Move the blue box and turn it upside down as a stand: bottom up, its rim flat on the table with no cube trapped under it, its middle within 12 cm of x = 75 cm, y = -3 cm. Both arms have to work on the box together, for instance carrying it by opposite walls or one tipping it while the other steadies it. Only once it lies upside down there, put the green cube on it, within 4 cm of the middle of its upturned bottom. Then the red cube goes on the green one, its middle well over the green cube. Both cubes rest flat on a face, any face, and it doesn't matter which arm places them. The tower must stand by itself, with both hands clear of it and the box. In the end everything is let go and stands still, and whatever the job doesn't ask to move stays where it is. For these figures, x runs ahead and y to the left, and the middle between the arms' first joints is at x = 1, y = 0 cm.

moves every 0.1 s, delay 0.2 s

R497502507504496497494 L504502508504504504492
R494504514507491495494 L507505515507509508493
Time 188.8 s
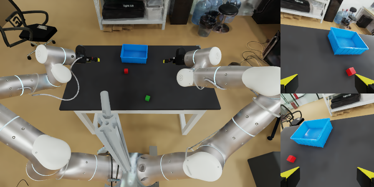C557 R555708451451568555587538532085e621610329 L417705454547567557588464469084e335624326

R490507521508489494491 L511508523509511509487
R490507525509489494493 L513509528510511509490
R488508527510489494490 L515511530509511509486
R488509527510489494493 L515512530509512510491
R488509526510488494490 L515510530510512510486
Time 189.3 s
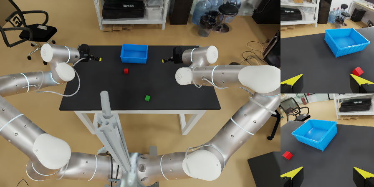C557 R551711461448565556582520553070e622617335 L422708464547566559584486448065e337630334

R488508526509488494493 L515510530510511509490
R488507527509489495490 L515512529509511509486
R488506528510489495493 L515512529509512510491
R488508527510489494490 L515511530510512510486
R488508527509489494494 L515510530510511509490
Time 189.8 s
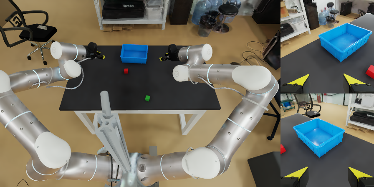C557 R546715474444562555569499572055e624630345 L428712477548564560570513430044e341640345

R487508526509489494491 L516512529509511509486
R488506527510489495493 L516512529509511509491
R488508527510489495490 L516511529510511509486
R488508527509489495493 L516511529510512509490
R487508527509489495490 L516512528509512509487
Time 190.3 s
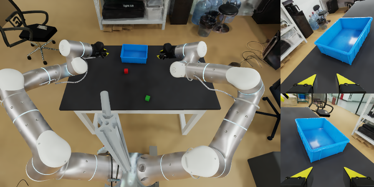C557 R541719486440560553550476583041e624644353 L435717490549562561549538422022e347652355

R487505528510489495493 L515511529509511509491
R488506527510489495500 L516511529510511509495
R488507525509490495500 L516511527509510508500
R493504517505495498500 L511509518505505504500
R493503514504495498500 L510508515505505504500
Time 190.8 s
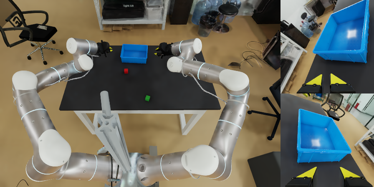C557 R535724498436559550527457586031e622659360 L443722503552560561522559423008e353665363

R493503514506494497500 L509507514506507505500
R493503515505495498500 L509507514504505504500
R494505511503495498500 L508506512503504503500
R497502507502498499500 L505503507502502502500
R498500506502499500500 L506501505502502501500
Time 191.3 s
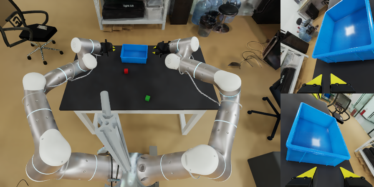C557 R532726504434558548516449584031e619667364 L446725509553560561509567426008e359673367

R496502504503497499500 L505502505503503502500
R495504504502497499500 L506503505502503502500
R496504504502498499500 L505505504502502502500
R497503504502498499500 L504503504502502502500
R497503504502498499500 L505503504502502502500
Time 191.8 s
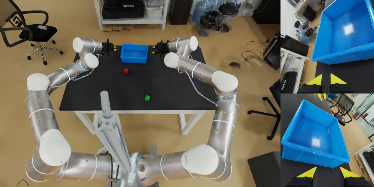C557 R530727506434558548512445583031e617670365 L448727511553559561504570429008e361676368

R497502504502498499500 L504502504502502502500
R498501502 L503501502
L503500501
hold
hold
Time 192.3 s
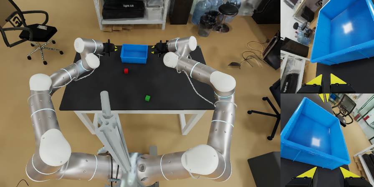C557 R529728507433557547509443582031e615672366 L449728512553559561501572430008e363678369

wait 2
R495512499 L506510499
R491524498 L510522498
R484533497 L517531497
R480535498 L520536497
R481524500 L519527497
R484514501 L517519497
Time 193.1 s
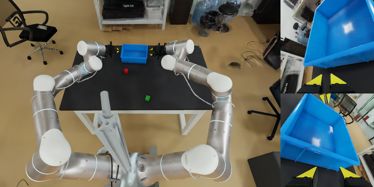C557 R525737507433557548509443581031e612676368 L455735512553558561501572431008e367682370

R487504501 L513509498
R489500500 L512504499
R488500497499499500500 L514502496500501499500
R485501494499498500500 L517501493499503499500
R483495493 L518496491499503499500
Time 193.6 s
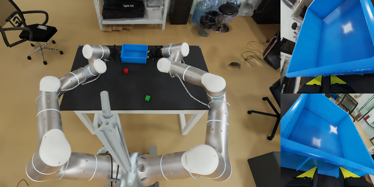C557 R520741507434558547509443582031e608678370 L460740511553558561501572431008e371685372

R481490491499497501500 L520491491499503499500
R481483491498497501500 L519484491497503499500
R483477493496497502500 L519477492495503499500
R482473493492496503500 L518472494492504499500
R482470495489496504500 L519471494489505498500
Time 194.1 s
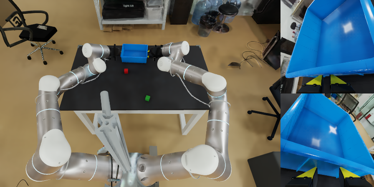C557 R520738507433559545508446584031e608676370 L460737510554561558501568427008e371682372

R484469494487496505500 L520469493488505497500
R485470491486496506500 L521470491487505496500
R487475490489497506500 L523475489489505496500
R488478489492497506500 L523478488491504496500
R486487490495497504500 L521485490495503497500
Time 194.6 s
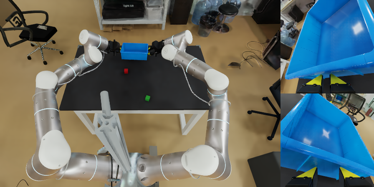C557 R521729505428563529508467594031e607672369 L461729508559570540499550414008e372674372

R484491493498498503500 L519489493499503498500
R482496492 L518493493500503498500
R482497492 L517495493
R482497492 L517496493
R482497492 L518497493
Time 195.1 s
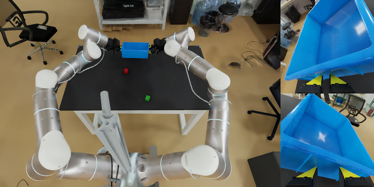C557 R522726504427563526509471595031e608671369 L462726507560571537499547412008e373671372

R482497492 L518497493
R482497492 L517497493
R485495488497497502500 L519494489496503498500
R487492484494497504500 L521492485493503496500
R492487480491497506500 L525485480491504494500
R496484477489496508500 L528482476489504493500
R500483474488496509500 L530479472488504492500
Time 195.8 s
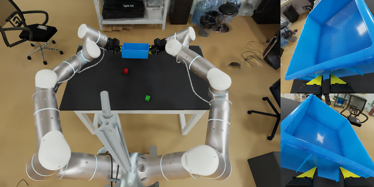C557 R523725500424562521508478597031e610671368 L463726504563572530500539408008e373670372

R502482473487497509500 L531478469488505492500
R503483472488498508500 L532480467489504492500
R503484472488498508500 L531482467489503492500
R503486469488497508500 L531485465488504492500
R502486468489497508500 L528487465488503492500
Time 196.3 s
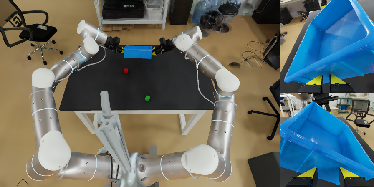C557 R529720491417555508508498600031e617670365 L470719494571569516502521402008e371668371

R502486468489498508500 L528487465488502492500
R502487467488498508500 L528488464488503491500
R502488467488498508500 L527488464488503491500
R503488468488498508500 L527489464488502491500
R503487468487499508500 L526489463487501491500
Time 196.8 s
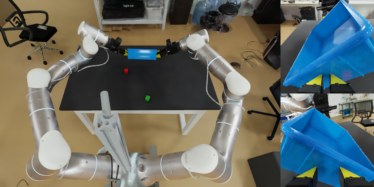C557 R536716478411545498507520598031e627669359 L477715481579561502503500400008e367666369

R503487468487499508500 L526490463486501491500
R502488469486500509500 L525490465485500490500
R502488470485501509500 L524490466484500490500
R499490474484501509500 L521492470484500489500
R497490478483501509500 L519492474484499489500
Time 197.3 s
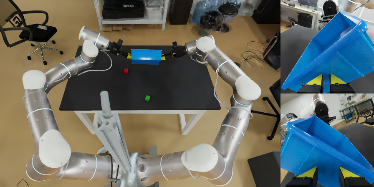C557 R543712465405530491506546588031e638670352 L485710467588546491505472404008e361669368

R493491485483502508500 L515494482483498489500
R491492490483503508500 L513496486482498489500
R489492493484504508500 L511498489482497490500
R489494494484505507500 L511499489483497491500
R489496493483505507500 L511500489483496491500
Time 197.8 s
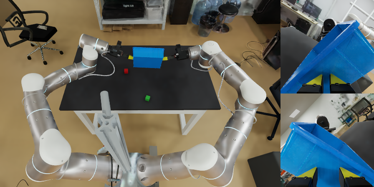C557 R545709461401514493505571570031e643672347 L487707463596527488505444417008e357675367

R489496492483505506500 L511500489483495491500
R490499491483505505500 L512501487483495491500
R490499491484505505500 L512501486483495491500
R490501491484506505500 L512502486482495492500
R490502490483506504500 L512503486482495493500
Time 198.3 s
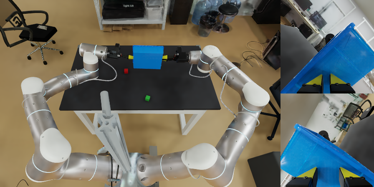C557 R544708461400503504505589544031e647672344 L488707464599510496506421438008e353682365

R490503489483505503500 L511503486483494494500
R490502490483506503500 L510503486483494494500
R491503491483507502500 L510504485483494494500
R490504490483506501500 L510504486483493495500
R490505490483506500500 L510504486483493496500
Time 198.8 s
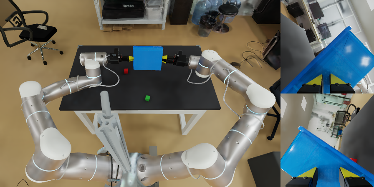C557 R544710461402501520504599514031e649668340 L488710464599502511506406467008e349688363

R490505491484506500500 L510504486484493496500
R489505491484506500500 L510505487484493497500
R489507492484506499500 L510506486483493497500
R489508491484506498500 L511506487484492498500
R490508491484506497500 L511506487484492499500
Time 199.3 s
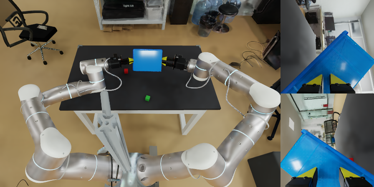C557 R544715461406509533503598482031e649661338 L487716464596505528506400498008e347693361

R490509492483506496500 L512506487483493499500
R490510493484506496500 L512506488484493500500
R490511493484506495500 L512507490484493501500
R491513493484506495500 L514506490484493501500
R491512493484505494500 L514506490485493502500
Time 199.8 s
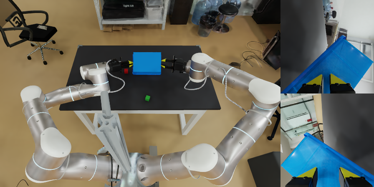C557 R544721460413526542503587452031e644650339 L486723463589518543505405530008e350695363

R492514494484504493500 L515507490485494503500
R492515495485504492500 L516508490484495504500
R492515495484504492500 L515508492484495505500
R490517494485503492500 L513509494487494506500
R490517495489503492500 L513508495490495507500
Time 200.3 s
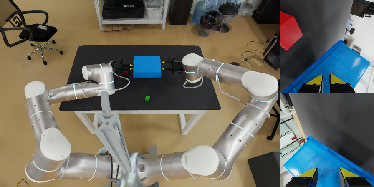C557 R545729460422547541503568427031e634639343 L486732462579539548504419559008e357688367

R491513495493501494500 L514505494494498504500
R489513493495499497500 L513503495497500502500
R488510494497499498500 L512505494498500501500
R488510495497499499500 L512507494498501501500
R489507495 L512506493498501500500
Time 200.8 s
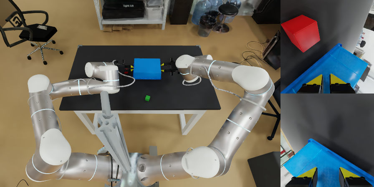C557 R545735461429559539504558419031e625632346 L486736462571550549505427568008e364680370

R489504495498499500500 L512502494
R489503495 L512501493
R488504495 L512502494
R487505495 L511504494
R488505495 L511505493
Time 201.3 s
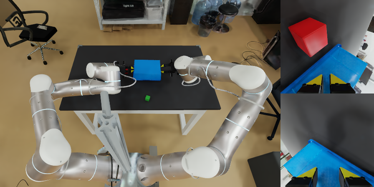C557 R545738461430560538504557418031e624633348 L486739462570552549505428569008e366681371

R488502495 L511502493
R487500495 L511500493e504498501
R487499495 L511498494
R487499495 L510498493
R487499495 L510498493
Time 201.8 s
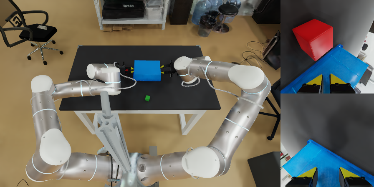C557 R545739461430560538504557418031e624633348 L486741462570552549505428569008e366682371

R487499495 L511498493
R487499495 L511498493
R487499495 L511498493
R498499498499499500500 L501499497499501500500e499493500
R508500501500500500500 L491500501499500500500e495490498
R513486498498502499500 L491498501500502504500
R517472496496504498500 L491498500501504507500
R513469497498503497500 L494493502502504507500
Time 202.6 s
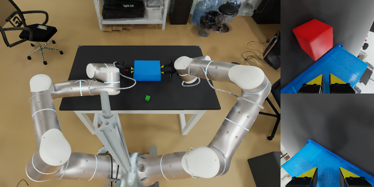C557 R547739460430561537503554416031e623631347 L485742461570553547507429570008e366676370

R504472488497503497500 L494491504502504508507
R498477477495504497500 L494493503502505509507
R497480480497502497500 L494491505503503508500e516459495
R495485479497502497507 L493489505504504509505e526448490
R494489477494505496507 L494491502502506510505
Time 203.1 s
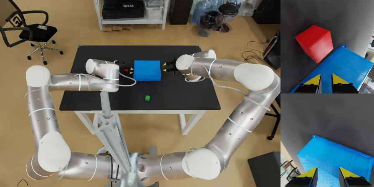C557 R548726454435567537501549413031e620619339 L484740461567560543521429567014e374654368

R490490472494505496507 L487493502503507514507
R488490471495504495500 L487484507506508515505
R489494470494504495500 L490484506506509515507e560443470
R488495470494504496500 L488490504505508516505e554458473
R488496471494504496505 L489491503504508516508
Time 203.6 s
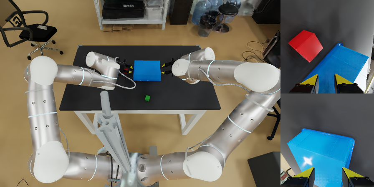C557 R543721442443575535495539408040e613608332 L482738461563569536540432562024e393629359

R488497471494505496505 L491493501504509515506
R488498472494505496506 L488495502504508516508
R487501470493504495500 L490495502503508515505
R487502471493504495505 L492495502503509515508
R487502471494504495500 L491496503503509515506
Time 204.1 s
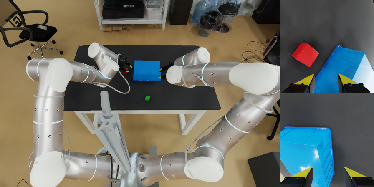C557 R537720431449581531488529405046e603599325 L479735461551580531561441552035e411617350

R487504471494504495505 L491496503504509515509
R487505471493504496500 L492496503504509515506
R487506471493504496500 L493497502503509514508
R487506472494505496500 L493497503503509515506
R486507472494505495500 L492497503503509515508
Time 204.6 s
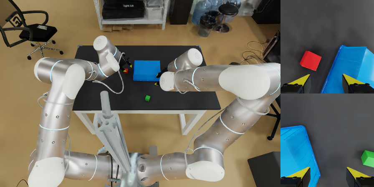C557 R529722416458588524480517403053e588591318 L476734460534590527583458536048e426614343

R487509472493504495500 L493497503503510515505e520501492
R487510474494504496500 L493499502503510515500e519503493
R488511476494504496500 L493499503503509514500
R492508483496502497500 L495499502502506509500
R493507487497502498500 L497500502502505508500
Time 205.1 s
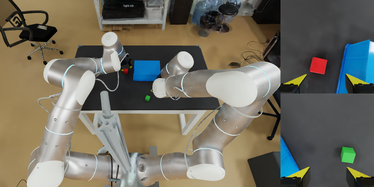C557 R523726403466592517472507404053e576588313 L473734460516595527596479519056e435615339

R494509488497503498500 L496501502502505508500
R494510487497502498500e480500496 L497502501502505508500
R494509489497502498500 L498501501501504507500
R496504495 L498500501501502504500
R497503498 L499499502501502503500
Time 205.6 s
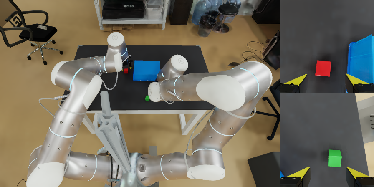C557 R520730398469594513468502405053e568588311 L472735460506596528599491510056e441616337

R498504498499501499500 L498501501501502504500
R498506498498502499500 L498501501501502504500
R498506498 L499501501501502504500
R498505498498501500500 L499500501501502504500
R499505498 L499500501501502503500
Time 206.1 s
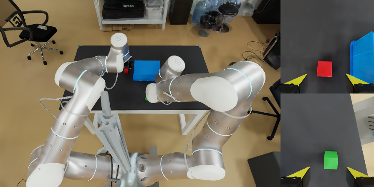C557 R519732397471595511467501406053e564588311 L472735461502596529600496507056e444618336

R499504499499501499500e490501500 L499500501500502503500
R499503499e491501499 L498500501
L498499502
L498499501
L498499501
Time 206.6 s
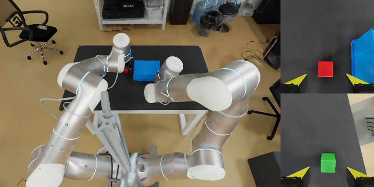C557 R518734396472595510466500406053e562589312 L472735461499596529600500504056e446618336

hold
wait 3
R499512502500501500500 L499512505
R497524503500502500500 L499524509500501500500
R495531500 L498533508
R493531500 L499535506
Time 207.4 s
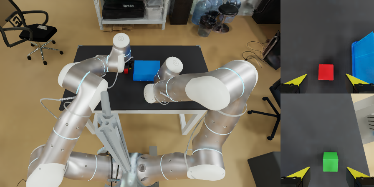C557 R518738398472595511464501407053e560590315 L472737463499595531600500503056e446620337

R493523500499500500494 L500526505499500499492
R495516499499500500494 L500518503499500499492
R497507499499500500465 L500509501500499500463
R498503499499500500468 L501504501500500500467
R499501499500500501481 L501502500500500500480
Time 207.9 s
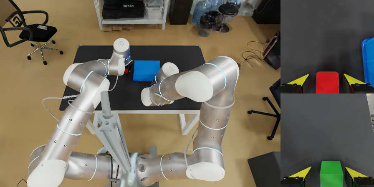C557 R515747398472596511464500407035e555595323 L471748465499595530600500503036e446626343

R500501498500500500487 L501501500500500499487
R500501498499500500487 L500501499500500499487
R500501497499499500487 L500502499499499500487
R501489501 L500489500
R501477504 L502477500
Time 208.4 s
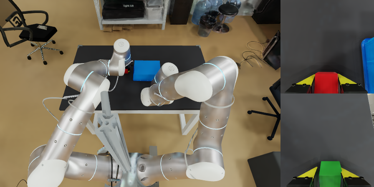C557 R515747398472595510465500406029e556595322 L471748465499595530600500503029e446626342

R500463520501499501490 L507457502501501500490
R499457532502497501490 L510442504502502499490e492475483
R499464534502498501490 L511441505503503499490e491476484
R498476529502498501490 L511447505503502499490
R499485522501498501490 L509456503502502499490
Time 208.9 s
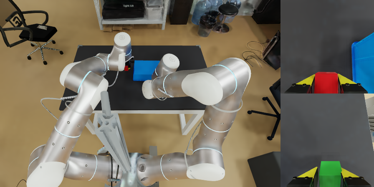C557 R515734405472596508468499405029e560592318 L474732465499596529600500501029e445620338

R500486525501497501490 L510458502
R500485529501496501490 L510457502501502500490
R500489522 L507469503
R500490523501498501490 L504482504
R500491525500496500490 L500496501
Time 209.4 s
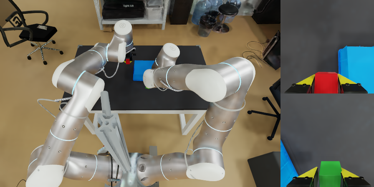C557 R515728416471595508473500404029e564593321 L478715465500596529600500499029e444614333

R499489533501496501490
R498489535501496501490
R498491534500496500490
R498492534501496500490
R498493534501495501490
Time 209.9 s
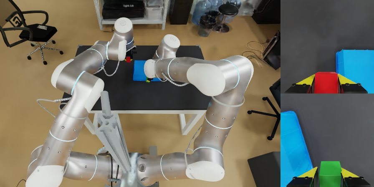C557 R516725428471596504481499402029e566596328 L478714465500595530600500498029e444614332

R498495533501495501490
R498495535501496500490e497515520
R498496534500496500490
R498496535501496500490
R499496534501496501490
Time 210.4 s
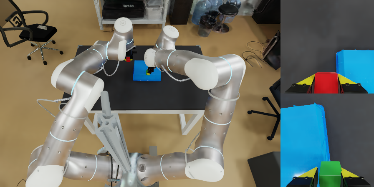C557 R516723443471596502489499401029e567602337 L478714465500595530600500498029e444614332

R498498522
R498499519501498500490
R498500517
R498500518500498500490
R499499515500497501490
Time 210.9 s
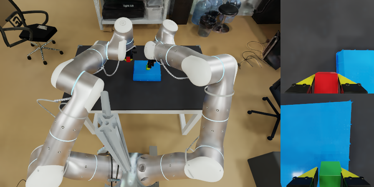C557 R516722454470596501494499400029e567608344 L478714465500595530600500498029e444614332

R499499510
R499500508
R498501506
R498501507501499499490
R499501507501498499490
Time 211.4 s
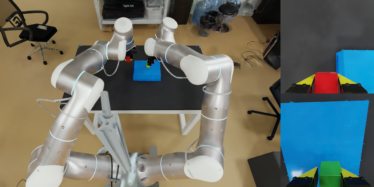C557 R516722459470595500496499400029e566612348 L478714465500595530600500498029e444614332

R499501506
R500502506
R499501505500499500490
R499500503
R499499502
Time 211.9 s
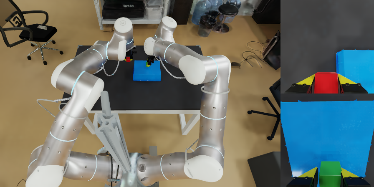C557 R516723461470595500498500400029e566614349 L478714465500595530600500498029e444614332

hold
hold
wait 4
R500505500
R500509501
R500512501
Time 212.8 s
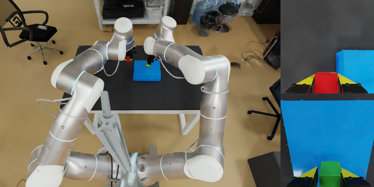C557 R516723462470595500499500400029e565615350 L478714465500595530600500498029e444614332

R500512500
R499508500
R499506499
R499504499
R500503499
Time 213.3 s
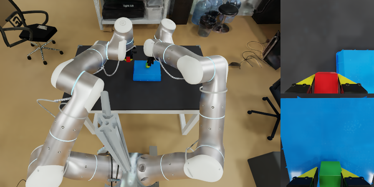C557 R516728462471596500499500400029e565616351 L478714465500595530600500498029e444614332

R500503500500500501521
R500502500500500501521
R500501500500500500515
hold
hold
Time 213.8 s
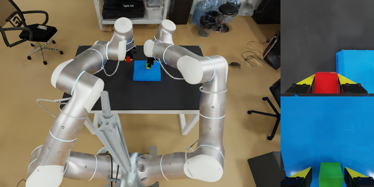C557 R516729462470595500499500400049e565617352 L478714465500595530600500498029e444614332

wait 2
R501496500500500500509 L507499500
R503492500500500500509 L513498500
R511481499500500500505 L523497500
R519470499 L529498499
R518472501 L524499499
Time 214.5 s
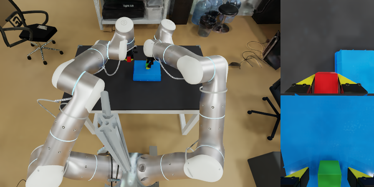C557 R516726461471596499500499400057e566615351 L481713465500596529600500499029e445615332

R521475500 L525501499
R526478496 L527502498
R523481498 L523502499
R523482498 L526502499
R525483495 L530502499
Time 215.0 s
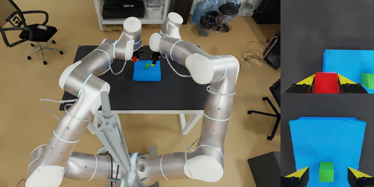C557 R526714461470595500499500400057e572610346 L492713464500595530600500499029e450618332

R528480495 L535503499
R529480497 L534504499
R518488498 L522504499e505508504
R515490498 L519504500e503508505
R515490496 L519504499
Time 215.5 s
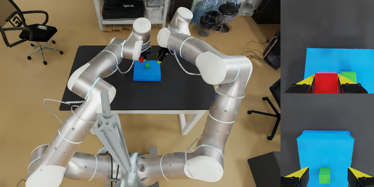C557 R537707459470595501499500400057e579606342 L505713463500595530600501498029e454623332

R517488498 L520503499
R514491499 L516504498
R511493498 L512505499
R509494498 L510505500
R508493499 L509505499
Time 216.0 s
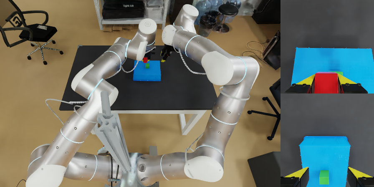C557 R542703458470595500499500400057e583604339 L511714463500595530600500498029e456625334

R508494499 L507504499
R507495499 L506504499
R507495499 L506504500
R507496499 L506504500
R506496499 L506504499
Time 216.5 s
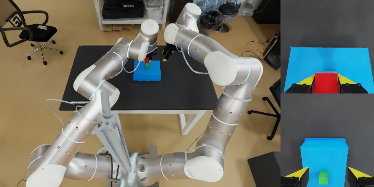C557 R545701457470595500499500400057e584603338 L514715463500595530600500498029e457627334

R504497499 L504503499
R503498499 L502502500
R502499499 L501501500
R502500500
R502500500
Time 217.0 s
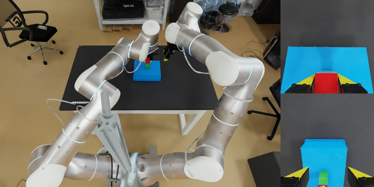C557 R546700457470595500499500400057e585603338 L515715463500595530600500498029e458628334

hold
hold
hold
hold
hold
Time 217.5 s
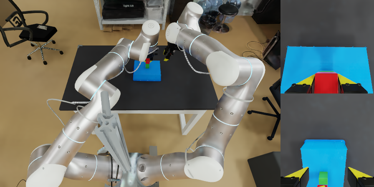C557 R546700457470595500499500400057e585603338 L516716463500595530600500498029e457628335

L501503500500504500490
L501505501500509500490
L500508500499510499490
L499508500499509499490
L499509500500505499490
L499510499
L499509498
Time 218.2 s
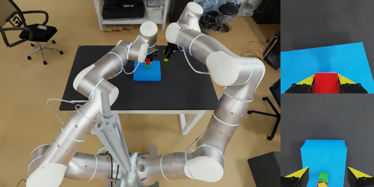C557 R546700457470595500499500400057e585603338 L516719464505595530599500484029e456628336

L499507499
L500504499
L501504499
L501503499500500501521
L501502499500500501521
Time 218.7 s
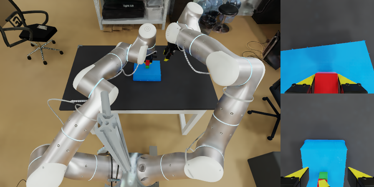C557 R546700457470595500499500400057e585603338 L516721464505595530599499484029e456628337

L500501500500500500516
hold
hold
hold
hold
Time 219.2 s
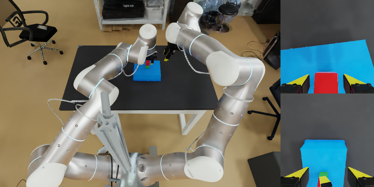C557 R546700457470595500499500400057e585603338 L516722463505595530599500484049e456628336

L500496498500500500508
L500492497500500500508
L498475492500500500505
L495460488
L490449486
L485446484
L482454484
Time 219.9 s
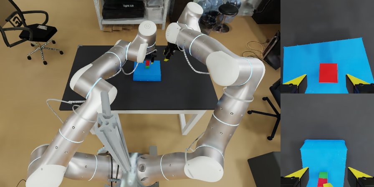C557 R546700457470595500499500400057e585603338 L514711459505596529599500484057e453622332

L481461485e481471481
L488477491e486482490
L497488496
L501498498
L501501498
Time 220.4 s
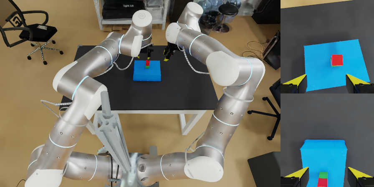C557 R546700457470595500499500400057e585603338 L507697454505595530599500484057e448611325

hold
hold
hold
hold
hold
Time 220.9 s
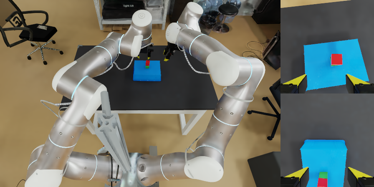C557 R546700457470595500499500400057e585603338 L507697454505595530599500484057e448611325

hold
hold
hold
hold
hold
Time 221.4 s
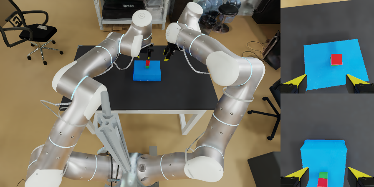C557 R546700457470595500499500400057e585603338 L507697454505595530599500484057e448611324

hold
hold
hold
hold
hold
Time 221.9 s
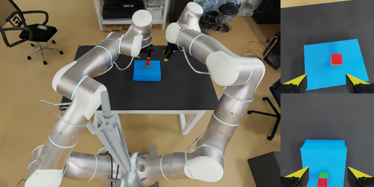C557 R546700457470595500499500400057e585603338 L507697454505595530599500484057e448611324

done
